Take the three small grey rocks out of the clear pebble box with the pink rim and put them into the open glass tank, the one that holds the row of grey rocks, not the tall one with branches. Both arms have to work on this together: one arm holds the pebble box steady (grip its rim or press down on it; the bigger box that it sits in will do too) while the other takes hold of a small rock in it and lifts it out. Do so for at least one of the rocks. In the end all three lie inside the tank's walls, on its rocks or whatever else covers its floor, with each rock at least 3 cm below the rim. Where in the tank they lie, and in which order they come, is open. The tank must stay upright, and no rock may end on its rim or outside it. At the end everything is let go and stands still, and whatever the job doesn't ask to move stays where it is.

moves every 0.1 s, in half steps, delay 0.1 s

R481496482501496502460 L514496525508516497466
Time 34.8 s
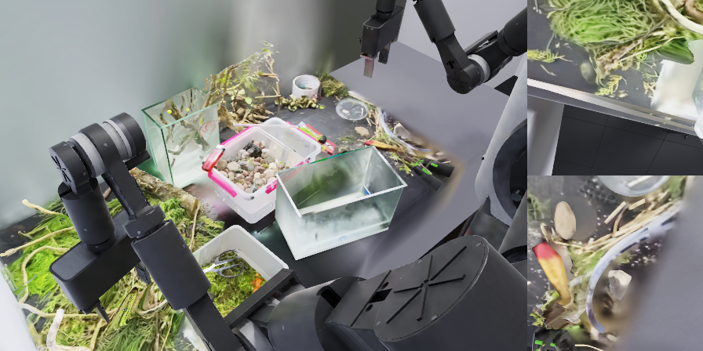C545 R578663513504600497561500579080e630650486 L444662341501600495560503580080e495651314

R462488467502494503460 L528496549517532492466
R436482443504492505467 L536496563524540492482
R418478430505488506484 L542496571525544490500
R409476421503486508494e442482471 L545496571524544489500
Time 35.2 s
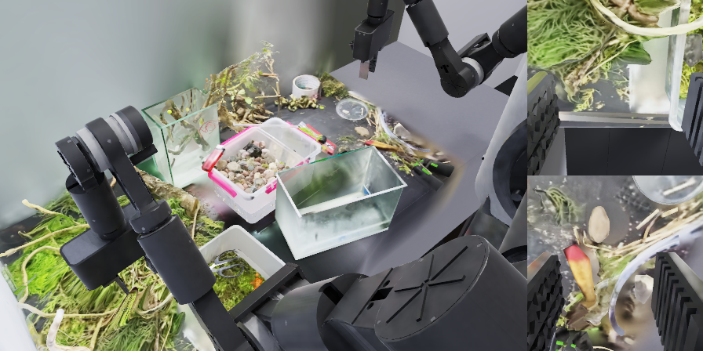C545 R569662503502600498556500583034e623650482 L450661351506600507578491562049e496651317

R408476420503486508500e442478471 L545494571525544490500
R409478421505484506500 L545496569525544490500
R406480418503484508500 L547498567524546489500e498500501
R405482419503484508500 L547498567524546489500e495500496
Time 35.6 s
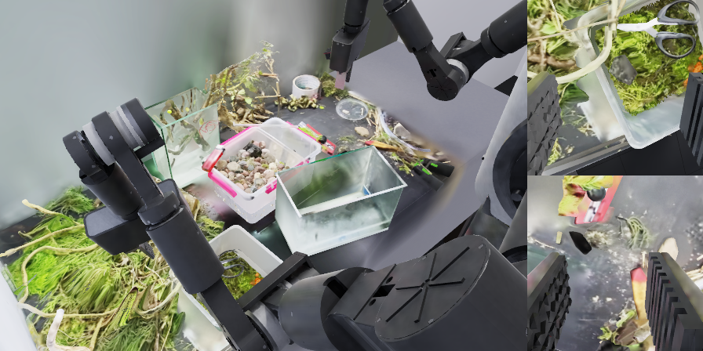C545 R549658485497600501546501589030e611646474 L459659366518596522593476528048e499650320

R405484419505486506500 L546500563525544490500
R403488421503486508500 L549500566529540495500
R403490421503486508500 L551500566533538500500
R404492422502488506500 L555502564534538502500e506520475
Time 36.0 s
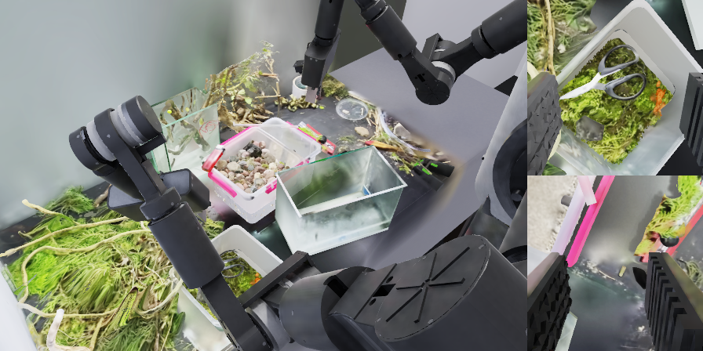C545 R528656468491600503536501593030e599640463 L469658381531589534595471491048e499651321

R402494422501488507500 L555504564535538503500e500520467
R402496422501488507500e454454470 L551510556534538504500
R403498423502486506500e456450476 L555508558534536502500
R405500432505486506500 L558508559536536500500
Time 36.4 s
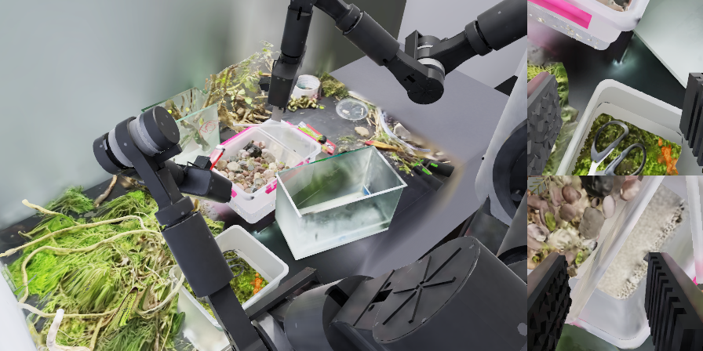C545 R507656451485599502527502596030e589632454 L480658395540579547588482456048e501654317

R406502431503488508500 L559508560536538500500e496510478
R424502445502490506500 L553510552528534501500e484506477
R443500458501492504500e472452496 L542514538524528502500
R470500480e484468512 L526506523513514500500
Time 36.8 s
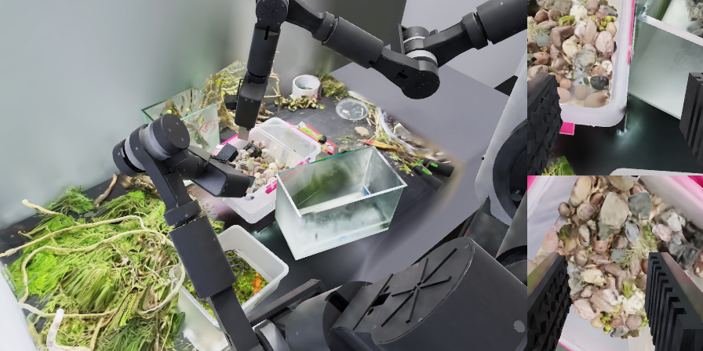C545 R489657436480598502517501598030e581623446 L491659408552567553572499431048e502655315

R493496508 L509504505
R499498508 L503502500
R501500507 Le494502492
R501500507
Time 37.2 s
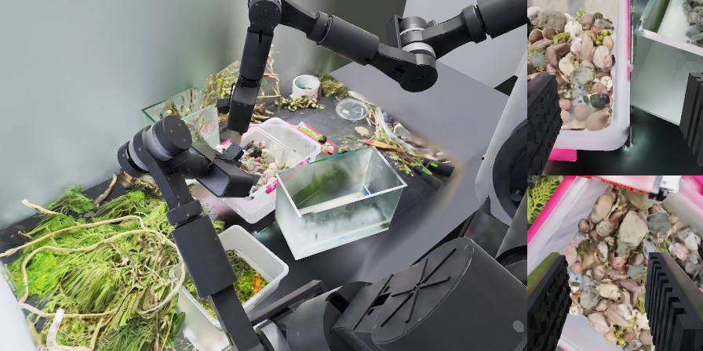C545 R486656435479598502516501599030e579620447 L493659410554565553570501428048e502655315

R499498508
R499500506
hold
hold
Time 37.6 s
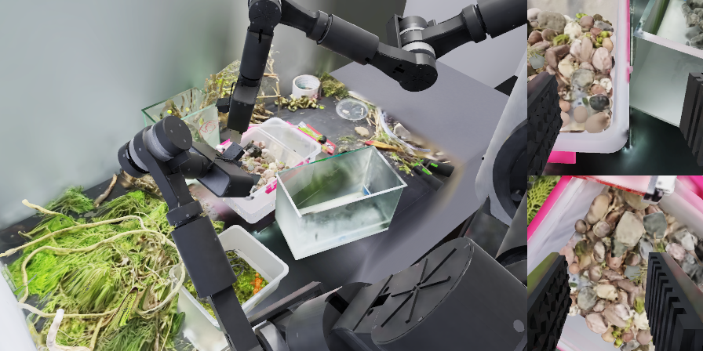C545 R486656435479598503516501599030e580620447 L494659410554565553569501428048e502655314

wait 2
R511522504 L509524508500504500485
R521548507500502500500 L518548514500506500485
R527564512500504497500 L522556516500506500495
R531570511500504497500e533540530 L522558516502508499500e493506481
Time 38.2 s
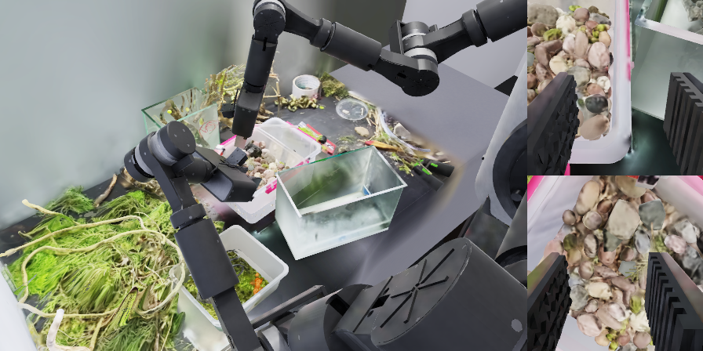C545 R489663437480598503517501598030e582624449 L496666412556565552568501426034e502656313

R527564509e533534536 L519548511e486504478
R523558517502502499500 L507540502
R515544509 L508534504
R508536504 L509532505
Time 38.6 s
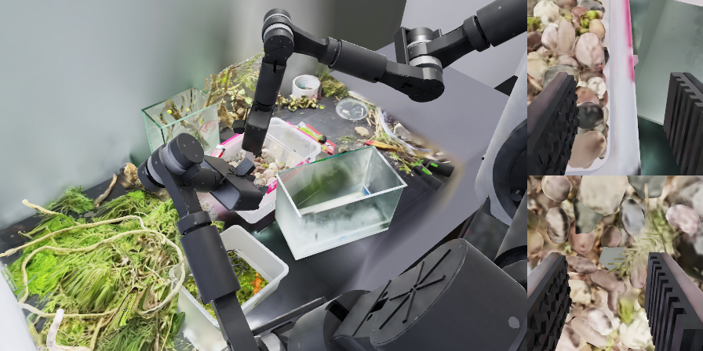C545 R494675439480598504520500598030e588631453 L499675414558564551565501424034e502657311

R502530503 L505518504499500498474e487500487
R500528503e504500515 L502506499499500498474e479496486
R498516501e502496516 L496504495498500501490
R499504506
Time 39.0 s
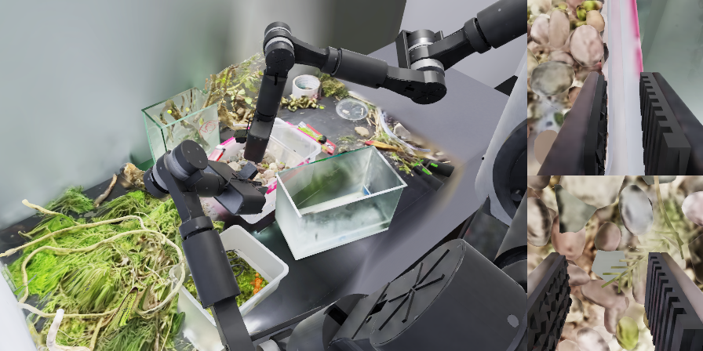C545 R494681439480598503520501598030e590633454 L500678415558563551565501424013e501658309

hold
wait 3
R496508498
R495516496
R498516497
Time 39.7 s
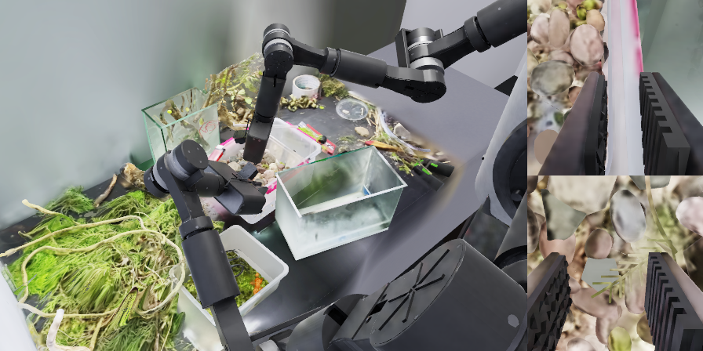C545 R494682439480598503520501598030e590633455 L500678415558564551565501424013e501658309

R497516500
R497510500500500500477
R502502499500502500477e500496510
R502500499500500500492e501496512
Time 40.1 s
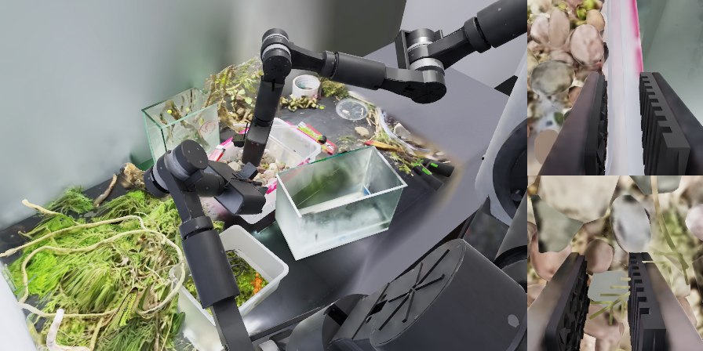C545 R493685439480598503521501598016e590633454 L500678415558564551565501424013e501658309

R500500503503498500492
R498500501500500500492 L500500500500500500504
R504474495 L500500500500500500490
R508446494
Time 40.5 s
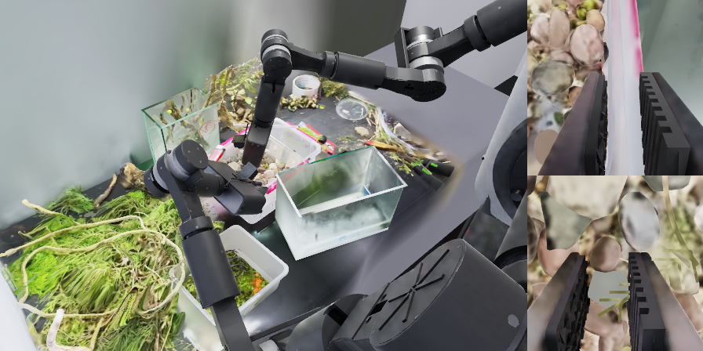C545 R493684438480598504520501598016e589632455 L500678415558564551565501424012e501658309

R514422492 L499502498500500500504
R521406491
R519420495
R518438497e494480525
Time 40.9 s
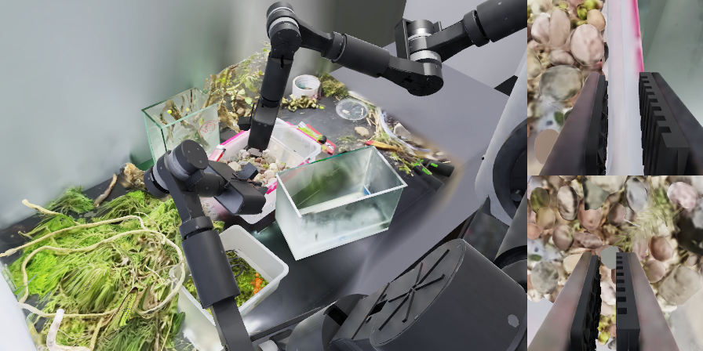C545 R497668437481598503520501598006e588629457 L500678415558564551565501424012e501658309

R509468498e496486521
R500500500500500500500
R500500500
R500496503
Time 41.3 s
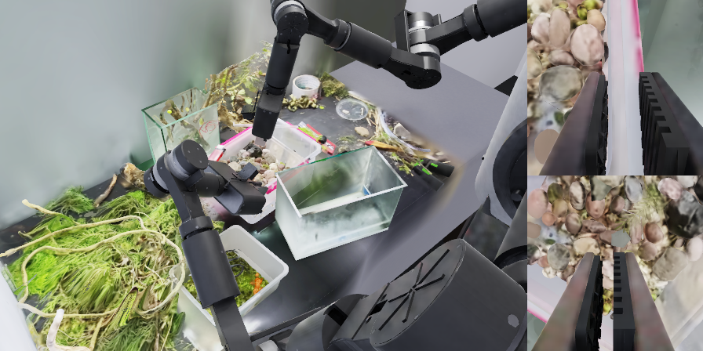C545 R499662436480598503520501598005e587627460 L500678415558564551565501424012e501658309

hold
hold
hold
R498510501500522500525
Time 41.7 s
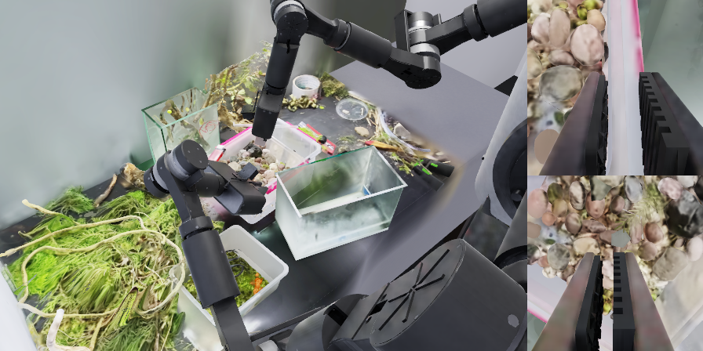C545 R499662436480598503520501598005e587627459 L500678415558564551565501424012e501658309

R497522502498546497525
R498526497496548495509
R498526497495548496500
R498526497495550496500
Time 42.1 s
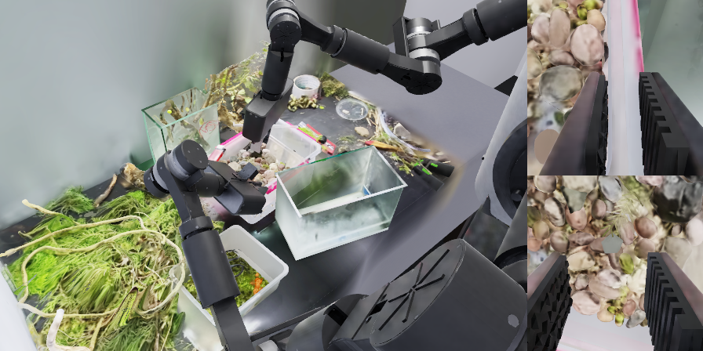C545 R498666438484598507551502586029e586628455 L500678415558564551565501424012e501658309

R498526497495550494500e489490486
R498526497494548495500e488486491
R498522504496548495500
R497524500496550495500
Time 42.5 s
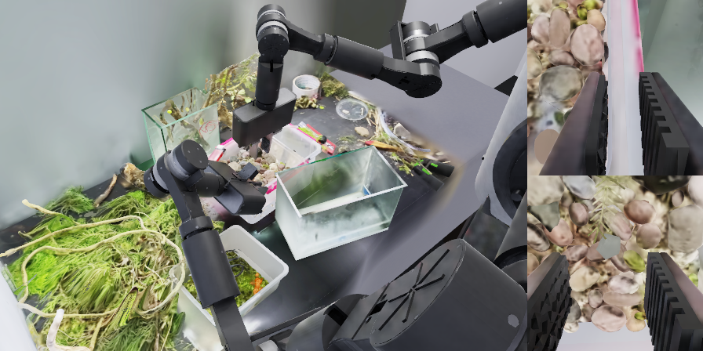C545 R498672438491599509581502559029e584627451 L500678415558564551565501424012e501658309

R496526495495550496500
R499522496495546496500
R498518497495544496500e489482499
R499522498498524497500e493486511
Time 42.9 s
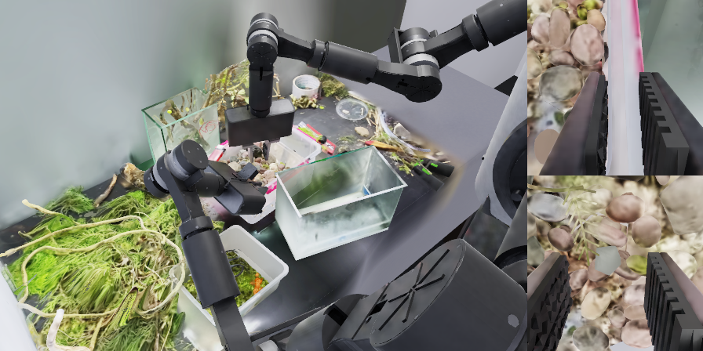C545 R498677438497600507597501524029e583625446 L500678415558564551565501424012e501658309

R498526507
R500518503
R502504499
R500500500
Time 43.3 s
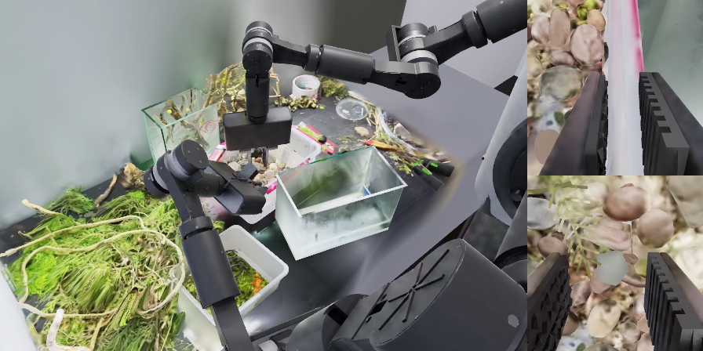C545 R497681438499600507598500518029e582624447 L500678415558564551565501424012e501658309

hold
R501510502
R502520503
R502522503
R501520502
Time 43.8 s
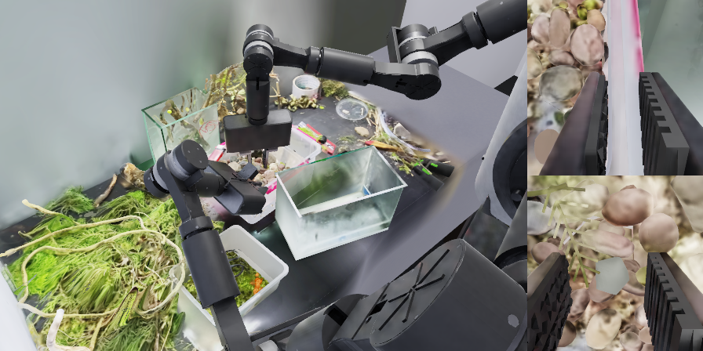C545 R497683438498600507598500518029e582625447 L500678415558564551565501424012e501658309

R502512499500500500477e501498514
R502504499500500500477e501496514
R503502508500500500493 L500500500500500500490
R502502503499500498494
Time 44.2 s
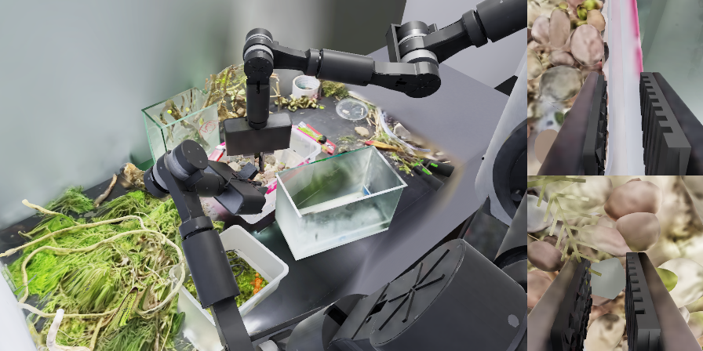C545 R497684438498600506598501518014e582624448 L500678415558564551565501424013e501658309

R501504502500500500494 L500500500498502501504
R503476498
R509448495 L500500500500500500490
R517424492
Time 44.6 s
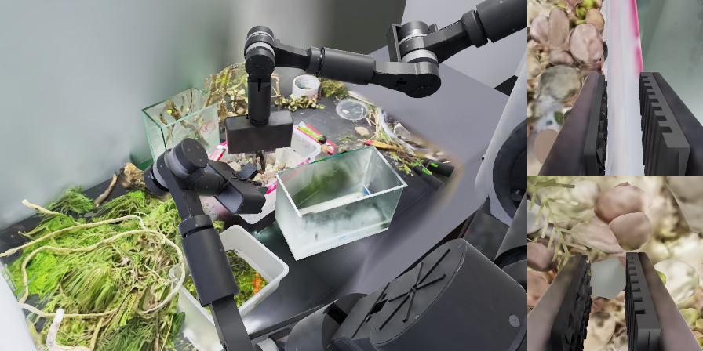C545 R498682438498600506598501518014e583625449 L500678415558564550565501424012e500657309

R521408491 L500500500501500502504
R521422494e494480525
R518440497e495482526
R509468505
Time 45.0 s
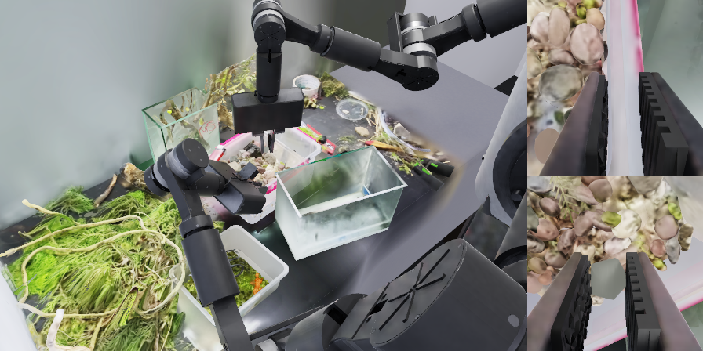C545 R503665436498600506598501518014e582622452 L500678415558564550565501424012e501658309

R501492502
hold
hold
hold
R520498487499498498490
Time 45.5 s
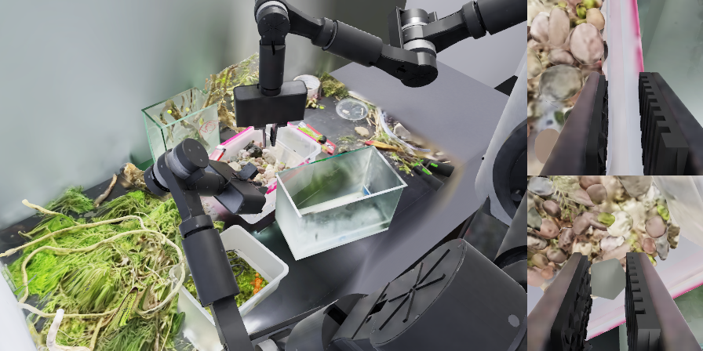C545 R504662436498600506598501519014e582622454 L500678415558564550565501424012e501658309

R539496475497494500490
R565496460494490499490
R586494448493488498490
R592494442493488498490
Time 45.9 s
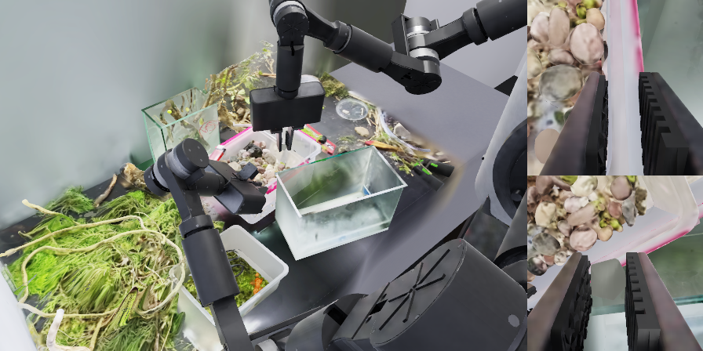C545 R515660429498600503597501524014e586628454 L500678415558564550565501424012e501658309

R596494438492488496490e534542502
R595508437490484497490e540546499
R592522442490482497490
R573562451489490496490
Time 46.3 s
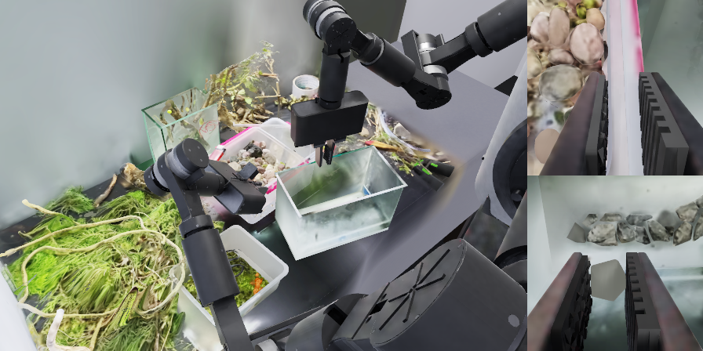C545 R535660416501600497594500534014e594638454 L500678415558564550565501424012e501658309

R551594461490498497490
R533610474492500496490
R519616485494500495490
R514604492495500494490
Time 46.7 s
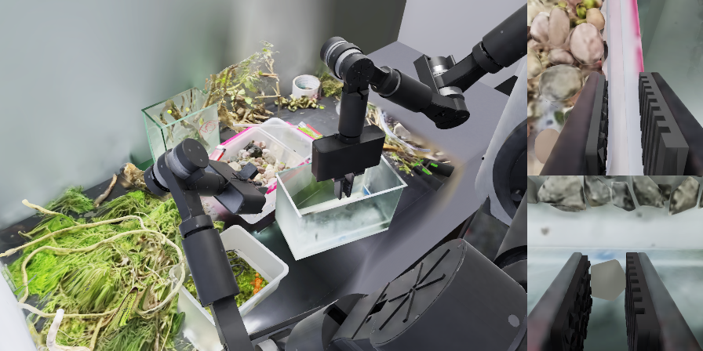C545 R544679409502599490593501536014e606650452 L500678415558564550565501424012e501658309

R511588491495500496490
R508562494
R508542497498500497490
R505530496
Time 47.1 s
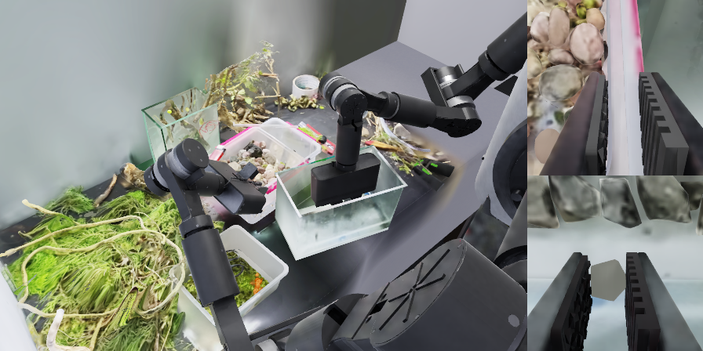C545 R545695407504599487593501536014e614655451 L500678415558564550565501424012e501658309

R505528496
R502526496500500500525
R503526498500500500525
R503516498500500500512
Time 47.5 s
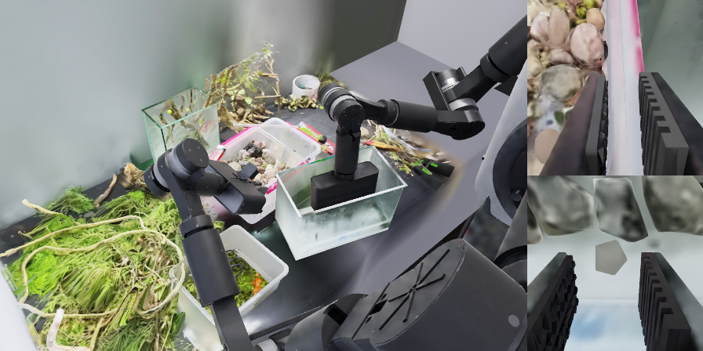C545 R545701406504599486593501536031e616656451 L500678415558564550565501424012e501658309

R503504498
hold
hold
R498474504
R498448507503500500500
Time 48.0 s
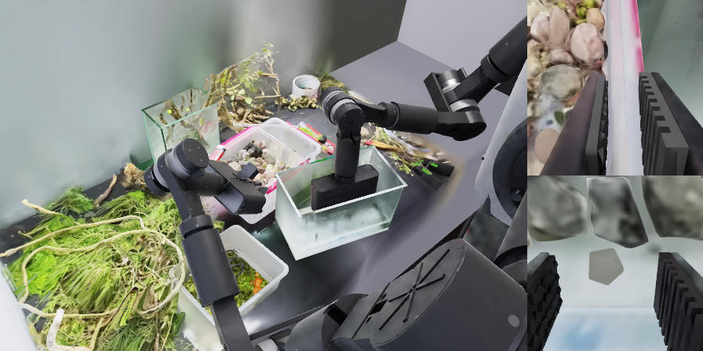C545 R546702406505599487593500536038e616656451 L500678415558564550565501424012e501658309

R492414509505500504500
R490388510505498504500
R486376511506498505500
R483372513506500505500
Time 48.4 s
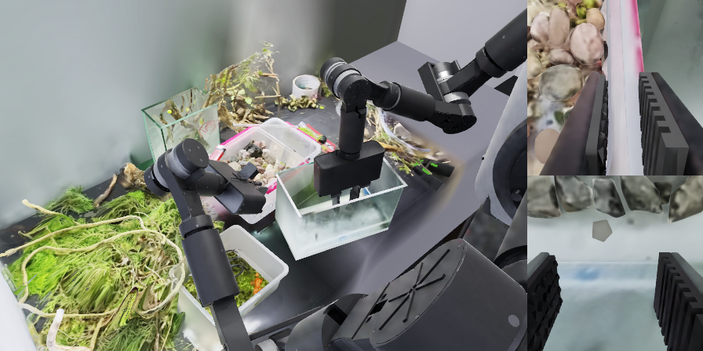C545 R546683409505599491593499537038e609651452 L500678415558564550565501424012e501658309

R457386526508494507500
R434400539509488508500
R411438551512476509500
R391474559513466510500
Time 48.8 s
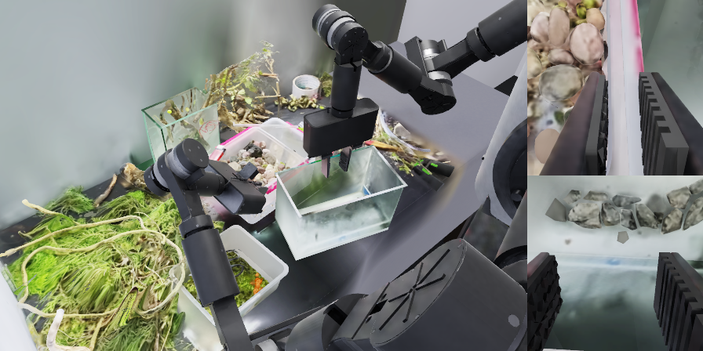C545 R536661415501600497590501544038e595638455 L500678415558564550565501424012e501658309

R391494564512468509500
R390500567511470507500
R392502566512472506500
R392502563512472509500
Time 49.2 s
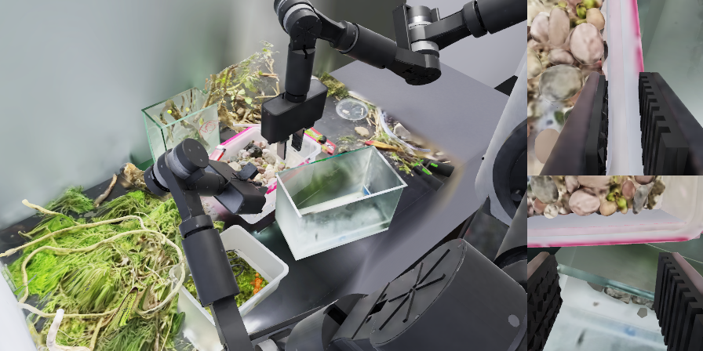C545 R512661429494600504575502566038e586624461 L500678415558564550565501424012e501658309

R398506558512468509500
R403512557511468507500
R429538542505484504500
R458562530
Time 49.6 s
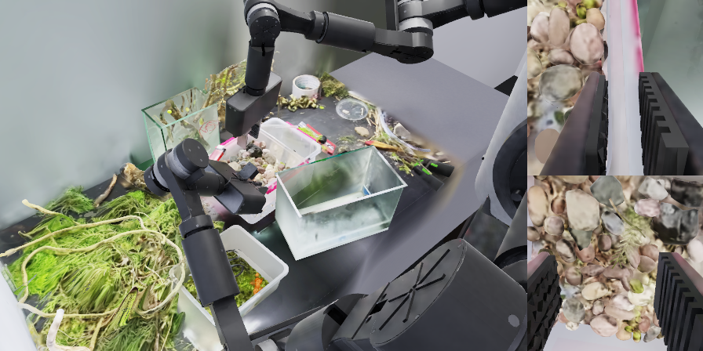C545 R488666442486599509558501581037e580612461 L500678415558564550565501424012e501658309

R478564517
R487556510
R492548506
R497540502
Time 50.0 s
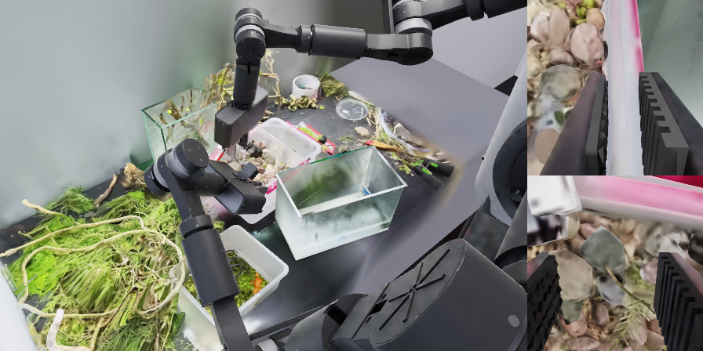C545 R485677445486599510558500581037e578612458 L500678415558564550565501424012e501658309

R500520500
R500504497
hold
hold
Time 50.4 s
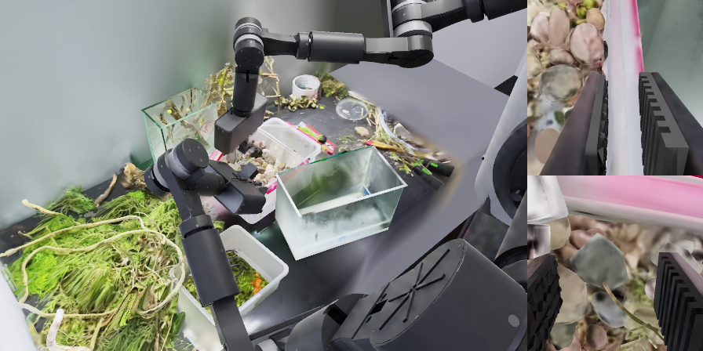C545 R484681445486599510558500581037e578612457 L500678415558564550565501424012e501658309

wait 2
R497510500
R495522496
R498522497
R499518498
R498510501500500500469
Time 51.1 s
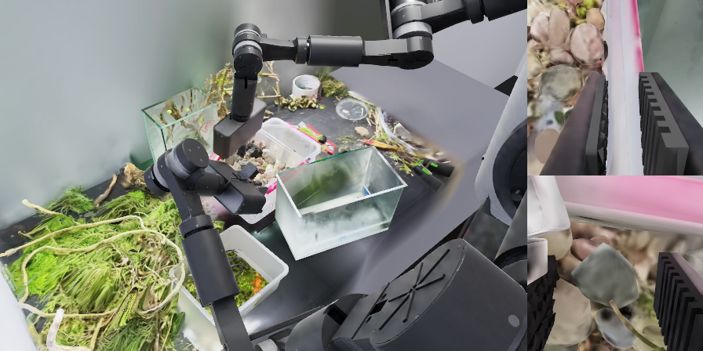C545 R483684445486599510558500581037e578612456 L500678415558564550565501424012e501658309

R500502500500500500469
R500500500500500500483
R500500500500500500483
R502502499500502500483
R504474495
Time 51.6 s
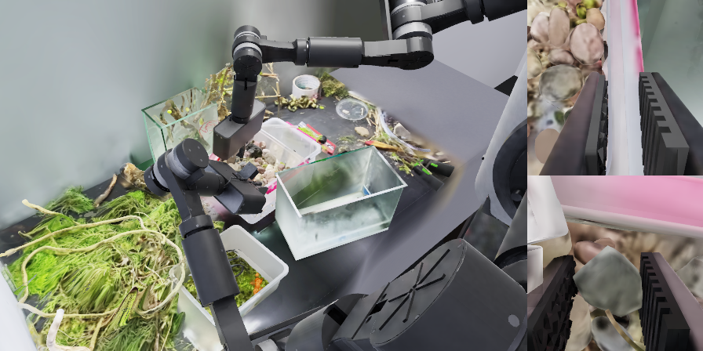C545 R483685445486599510558500581024e578612456 L500678415558564550565501424012e501658309

R507446492
R514422492
R522408493
R520422497
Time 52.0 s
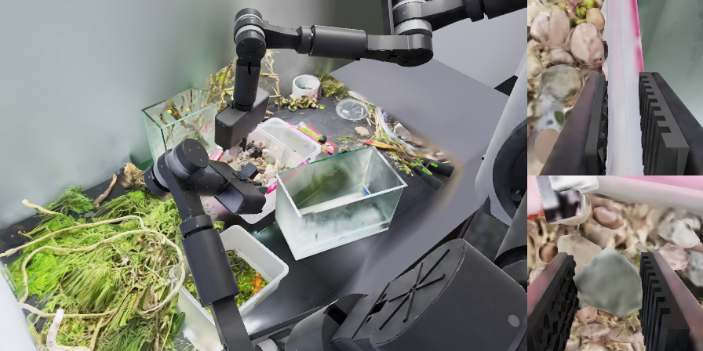C545 R486673442487599509558500581024e578612458 L500678415558564550565501424012e501658309

R517440499
R508468501
R501492502
hold
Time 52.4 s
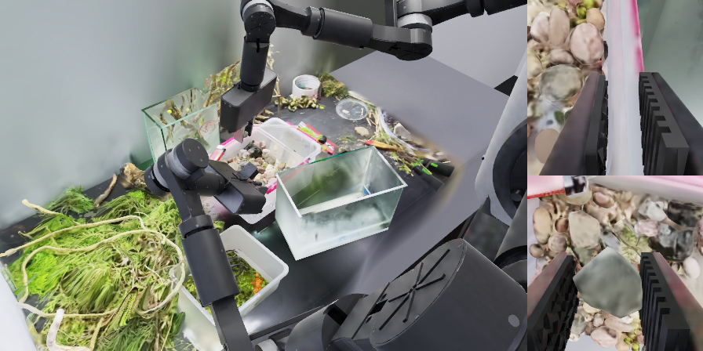C545 R489662442486599509558501581024e579611462 L500678415558564550565501424012e501658309

hold
hold
R520498490499506498490
R541498478498512497490
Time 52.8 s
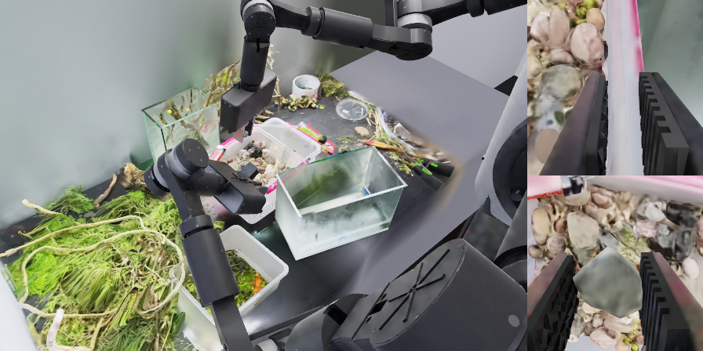C545 R490662442486599510559501581024e579612462 L500678415558564550565501424012e501658309

R569498465495518496490
R591496455491524495490
R600498450489526493490
R605496446489526493490
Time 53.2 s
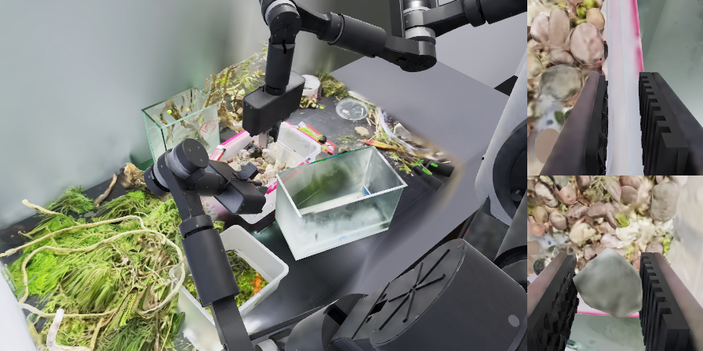C545 R506660434492599507572502570024e584620463 L500678415558564550565501424012e501658309

R607496445491526495490
R607498445492528493490
R607502442489530493490
R606506441487532493490
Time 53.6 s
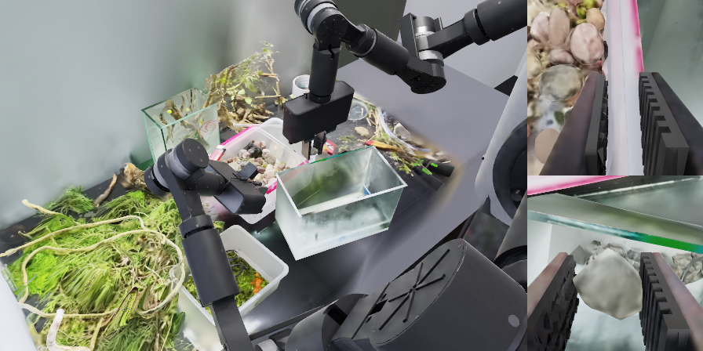C545 R530659422498600501586501551024e592633460 L500678415558564550565501424012e501658309

R592542449487522493490
R579576454488514494490
R555604470491508495490
R531620481492500496490e570552506
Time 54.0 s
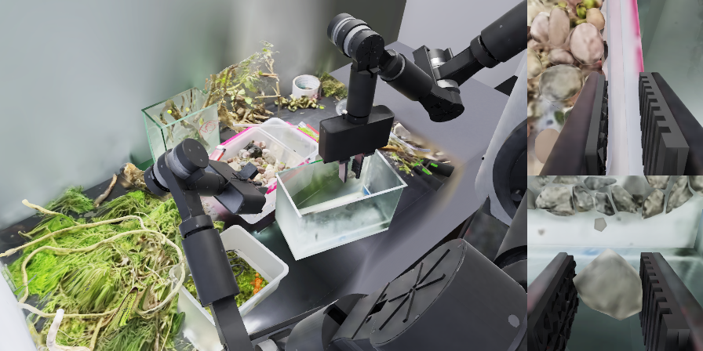C545 R547669412502600492593501537024e604647454 L500678415558564550565501424012e501658309

R522612493494500495490e560538509
R518602497495500494490
R514576495496500495490
R512552496
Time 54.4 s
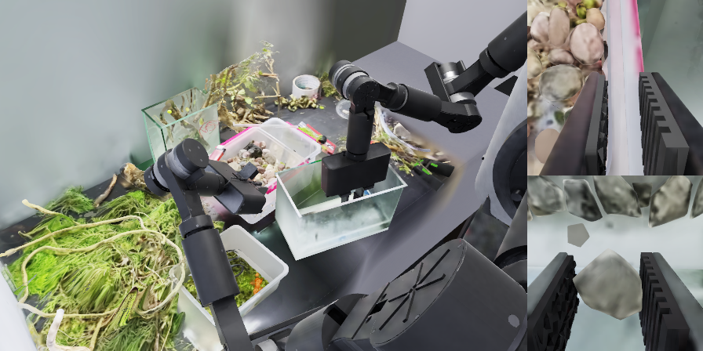C545 R550691410504599487593501537024e616655455 L500678415558564550565501424012e501658309

R508538497
R506530498
R505528496499500498514
R505528496499500498511
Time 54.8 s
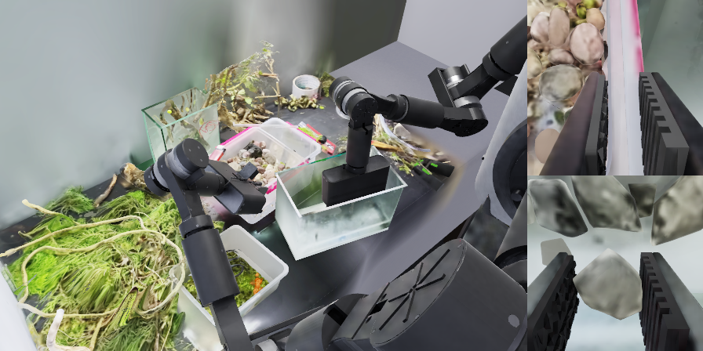C545 R552699409505599487593500537028e620658455 L500678415558564550565501424012e501658309

R503516498
hold
hold
hold
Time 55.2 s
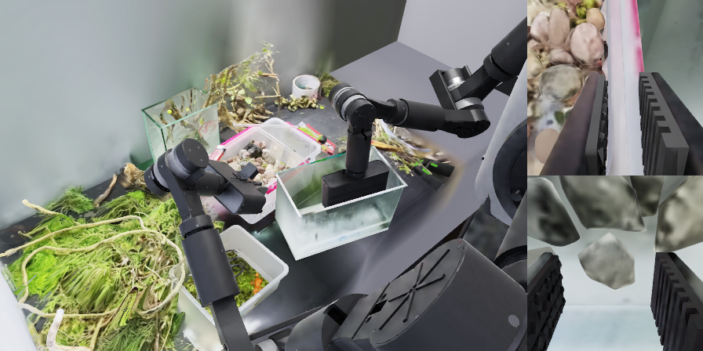C545 R552702409505599486593500537035e621658454 L500678415558564550565501424012e501658309

R497474502 L500500500500500500521
R495448504503500500500 L500500500500500500521
R489416509505500504500 L500498500500500500508
R486390508506500505500 L501494502
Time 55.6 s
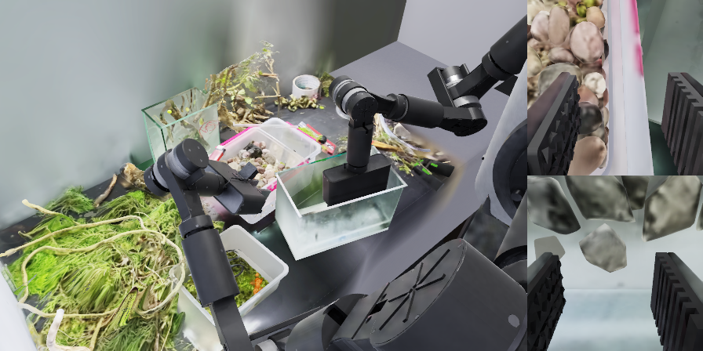C545 R552695410506599488593499537035e617656455 L500678415558564550565501424033e500657309

R480378510506500505500 L496484498e481494492
R479376509505500506500 L492474493e475492491
R457390516505494506500 L481470485
R437404523506488505500 L475464481
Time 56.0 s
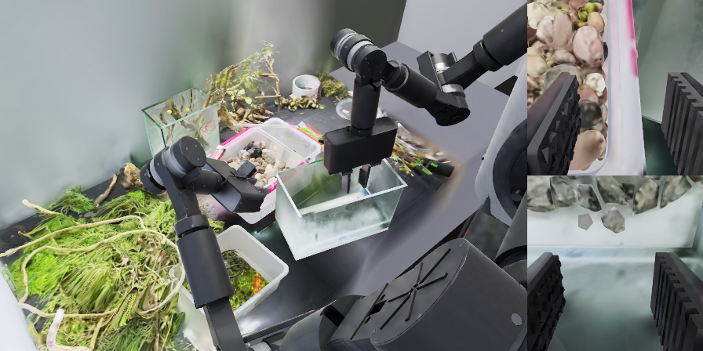C545 R549671412504600493593499538035e605648455 L499675414558564550565501424033e497657307

R426438529508470507500 L464464473
R420468531506452508500 L456468466
R411488538506450508500 L455472464
R401498541506450508500 L455476464
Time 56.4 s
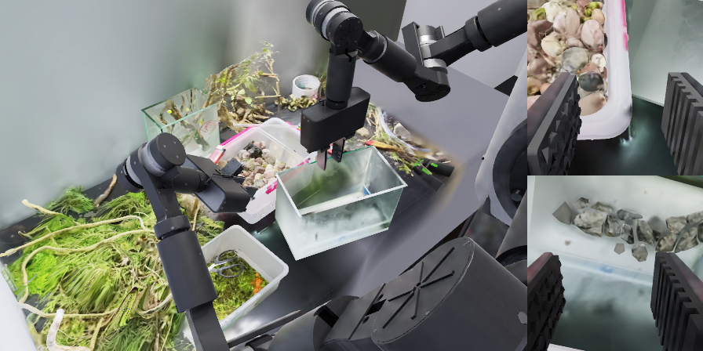C545 R533660418500600497578502562035e593634460 L492668408558564550565501424033e492654305

R397502544506452505500 L461480469
R397502544506452505500 L466482473
R398502541508450507500 L474484480
R398502541508450507500 L478488484
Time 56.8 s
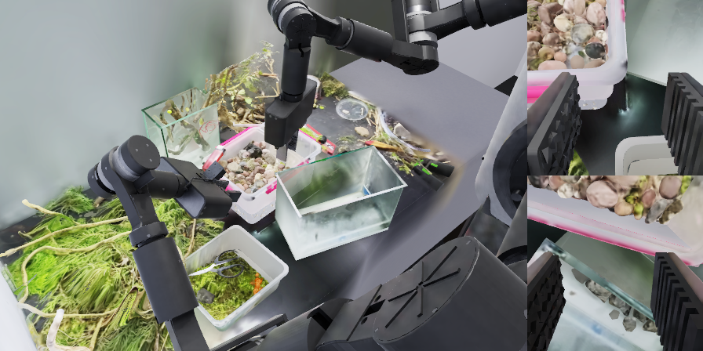C545 R510661427495600500547502588035e585620464 L484664401558565550565500424033e488652301

R411506536505454506500 L488494491
R424508529504456505500 L496498498
R444538523504476502500
R458564517
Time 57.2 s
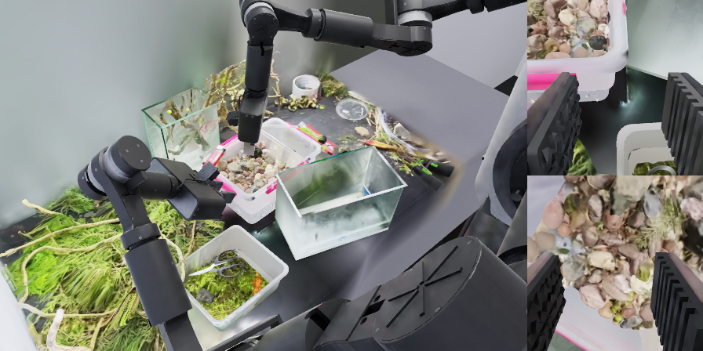C545 R492664434490599501514500599035e579609463 L482663400558565550565501424033e486652300

R477566510
R491556502
R496546501
R499538498
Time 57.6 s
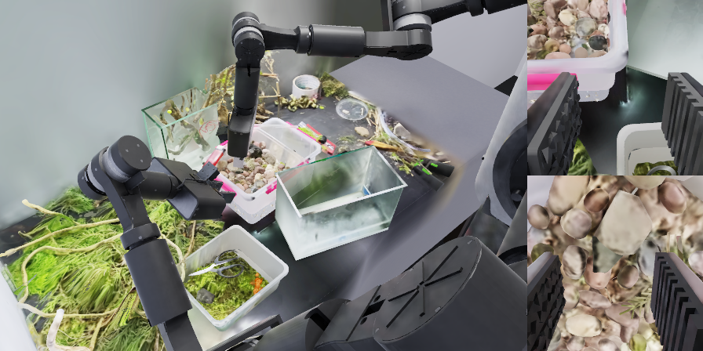C545 R487677437490599502514500599035e577609459 L482663400558565550565501424033e486652300

R499520498
R500506497
hold
hold
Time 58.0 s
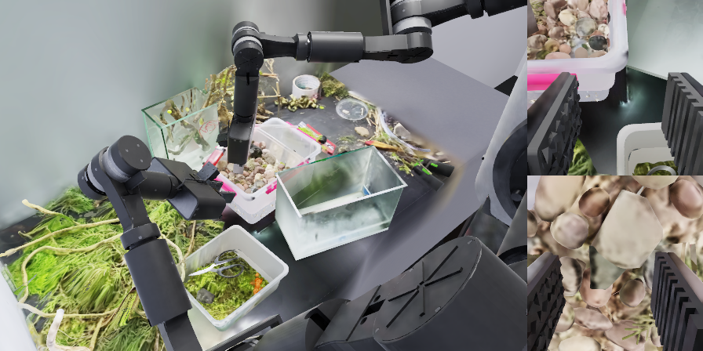C545 R487681436490599502514500599035e577610457 L482663400558565550565501424033e486652300

hold
R500512500
R498522501
R500524500
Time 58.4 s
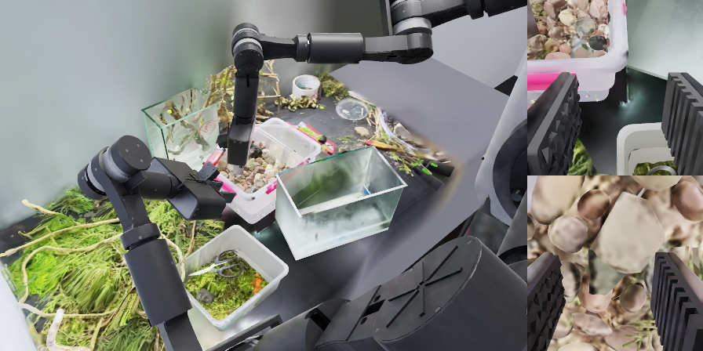C545 R487682437490599502514500599035e577610457 L482663400558565550565501424033e486652300

R499520498
R500512500497500500472
R502502499497500500472
R500500500500500500488
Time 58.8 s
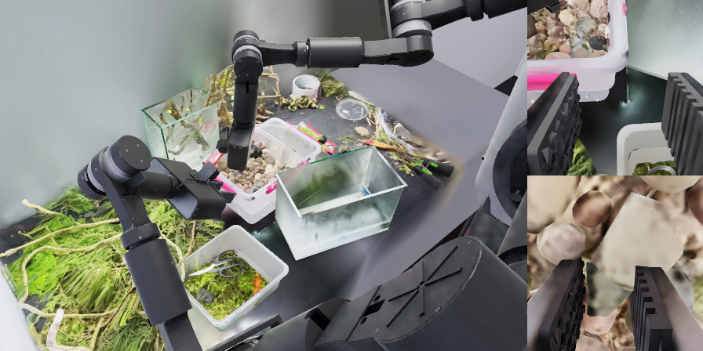C545 R486685436490599501513500599017e577611456 L482663400558565550565501424033e486652300

R500502500500500500491
R500500500500500500491
R500500500500500500491
R505474496
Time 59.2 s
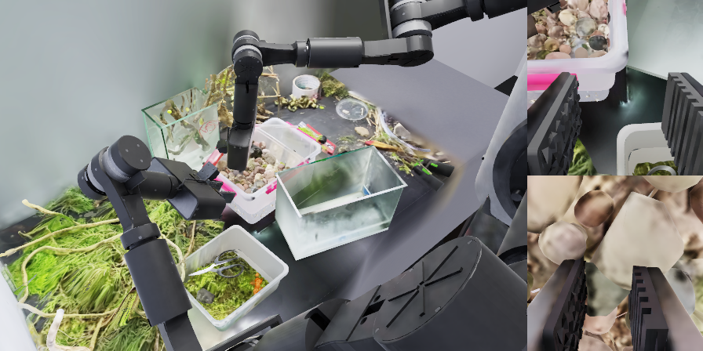C545 R486685436490599501513501599017e578611456 L482663400558565550565501424033e486652300

R507446492
R512424493
R521408494
R520422497
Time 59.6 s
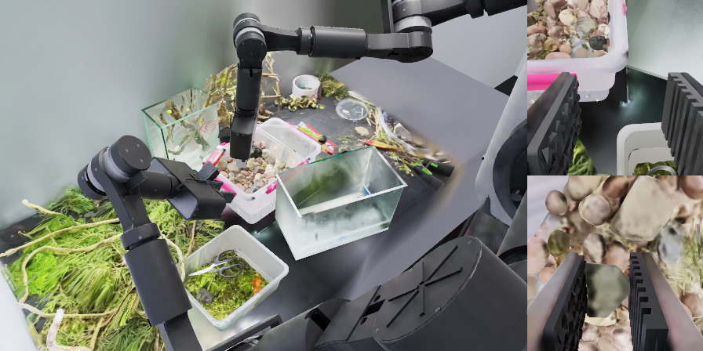C545 R489673434490600500513501599017e578610459 L482663400558565550565501424033e486652300

R519438498
R511468501
R500492503
hold
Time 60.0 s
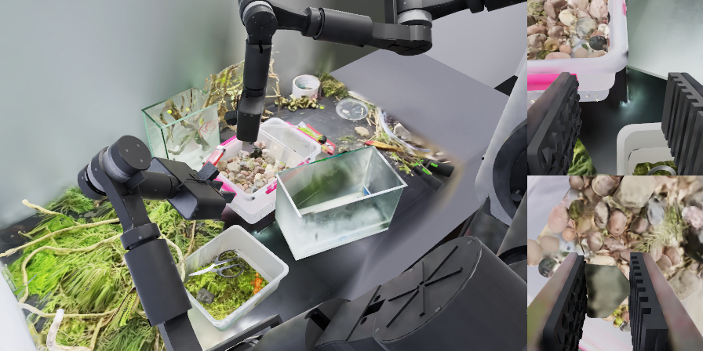C545 R492663433490599500513501599017e579609463 L482663400558565550565501424033e486652300

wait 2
R521498488499514498490
R546496477498530497490
R566496464496540495490
R578494457495548494490
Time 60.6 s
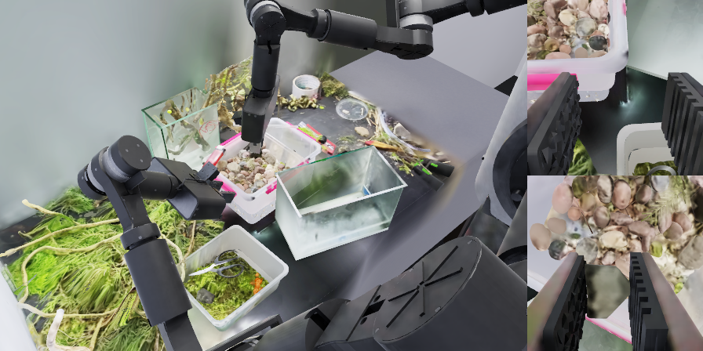C545 R501661429492600500534502594017e581614463 L482663400558565550565501424033e486652300

R583494456495548494490
R584496455495550494490
R583496454494550495490
R582496452494548495490
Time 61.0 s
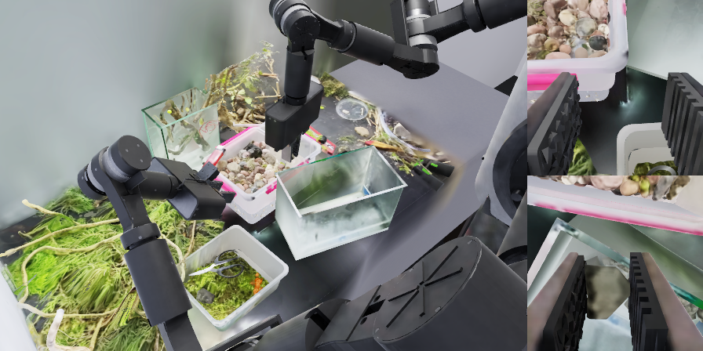C545 R517660421497600500565502576016e586624461 L482663400558565550565501424033e486652300

R574504455494550495490
R567510459492550493490
R561534458492540493490e536552477
R555558457494528495490e545556483
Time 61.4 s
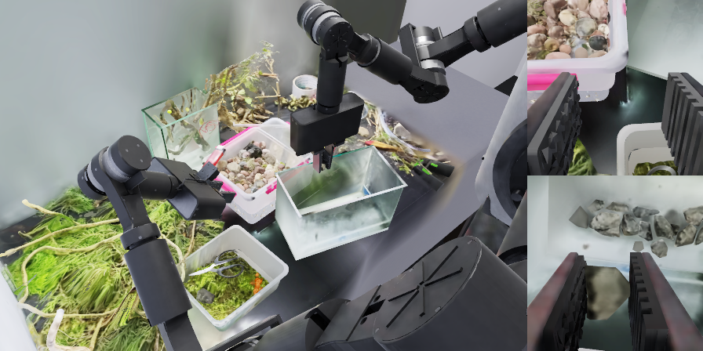C545 R533661413501600496589501545016e593635455 L482663400558565550565501424033e486652300

R540590469494512495490
R520616474491502495490
R515616483492500493490
R510606487494500495490
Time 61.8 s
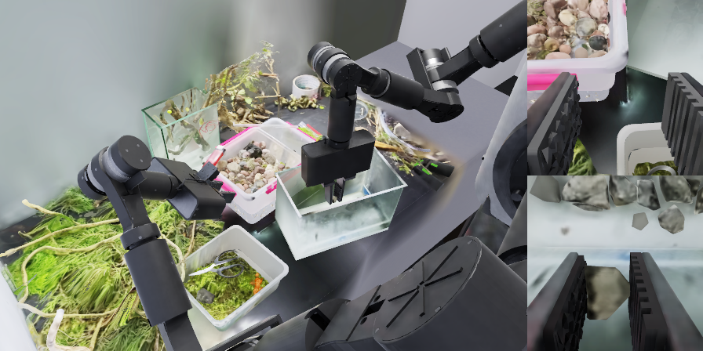C545 R539680406503599490593501537016e602646453 L482663400558565550565501424033e486652300

R505580491
R507556492496500498490
R504540495
R505532496
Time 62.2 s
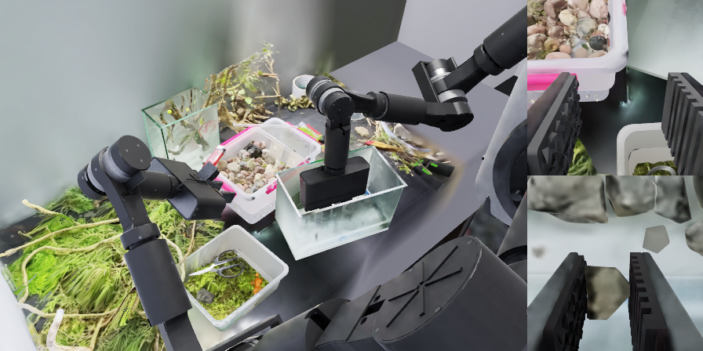C545 R539695404504599486593501536016e608651451 L482663400558565550565501424033e486652300

R505528496502500499514
R504528495502500499509
R502516496
R502504499
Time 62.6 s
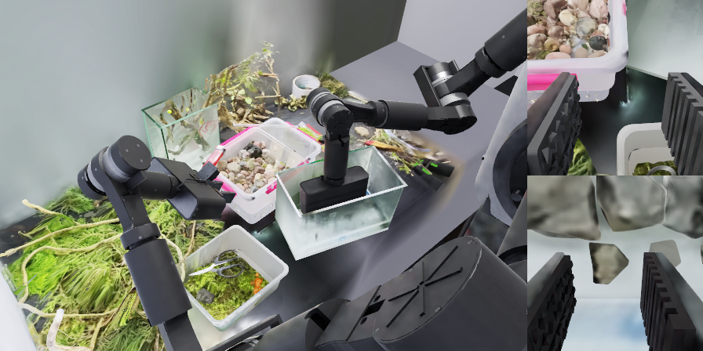C545 R540701403505599487593500536026e610652451 L482663400558565550565501424033e486652300

hold
hold
R501476504
R499450508503500500500
R496416511505500504500
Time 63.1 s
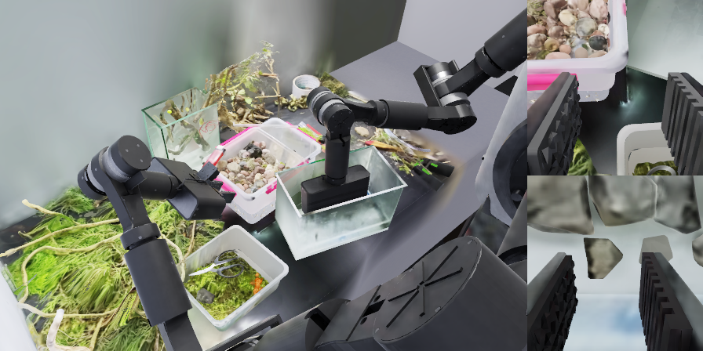C545 R541699404506599488593499537025e609651451 L482663400558565550565501424033e486652300

R495390514505500504500
R492378516505500504500
R491374517506500505500
R493380523505500506500
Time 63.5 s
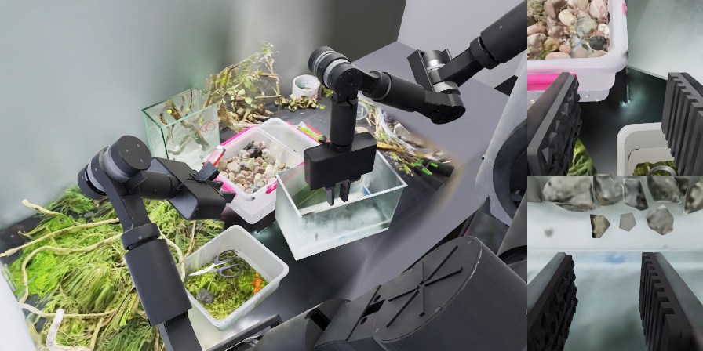C545 R541676407505600492593498537025e601645453 L482663400558565550565501424033e486652300

R496386531505500506500
R501420544
R503452553
R501480534
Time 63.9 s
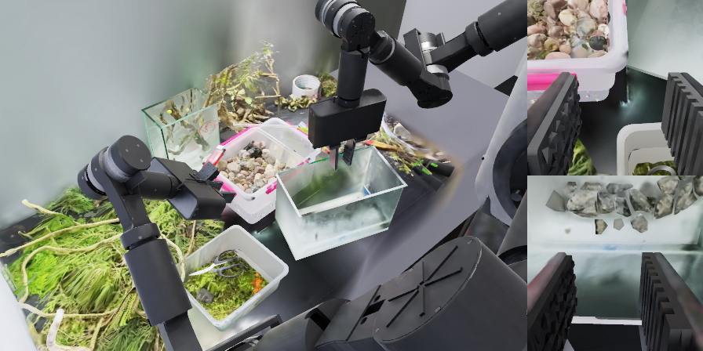C545 R541656415502600494593500537025e594637456 L482663400558565550565501424033e486652300

R499496511
hold
hold
hold
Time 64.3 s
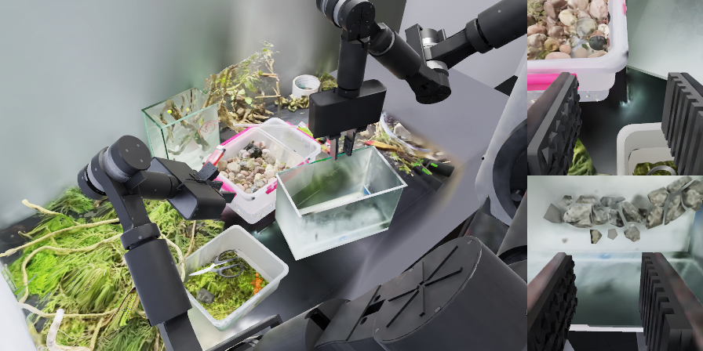C545 R541654418502600494593500536025e594636459 L482663400558565550565501424033e486652300

hold
hold
hold
hold
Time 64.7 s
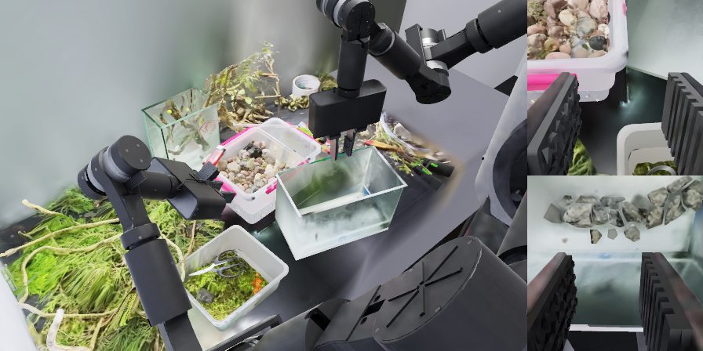C545 R541654418502600494593500536025e594636459 L482663400558565550565501424033e486652300

hold
hold
hold
hold
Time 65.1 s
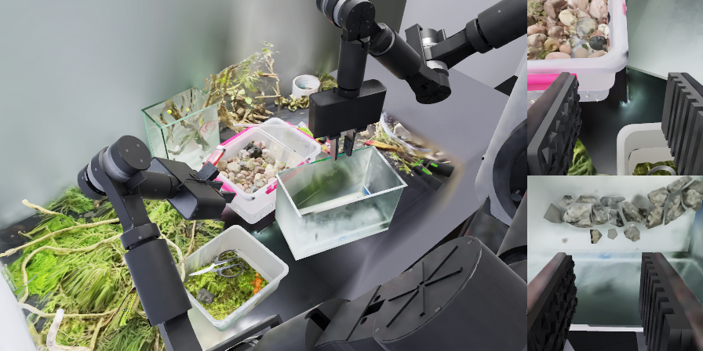C545 R541654418502600494593500536025e594636459 L482663400558565550565501424033e486652300

hold
hold
hold
hold
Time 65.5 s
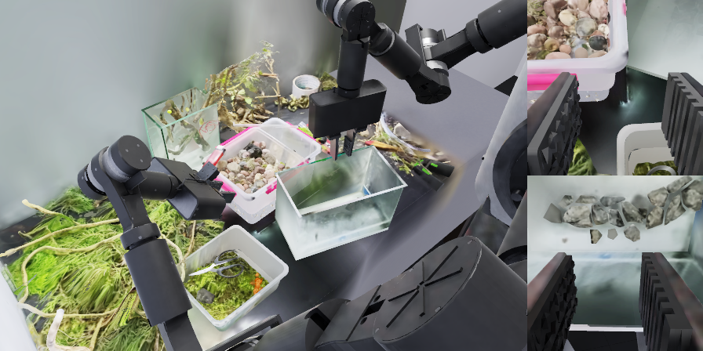C545 R541654418502600494593500536025e594636459 L482663400558565550565501424033e486652300

done
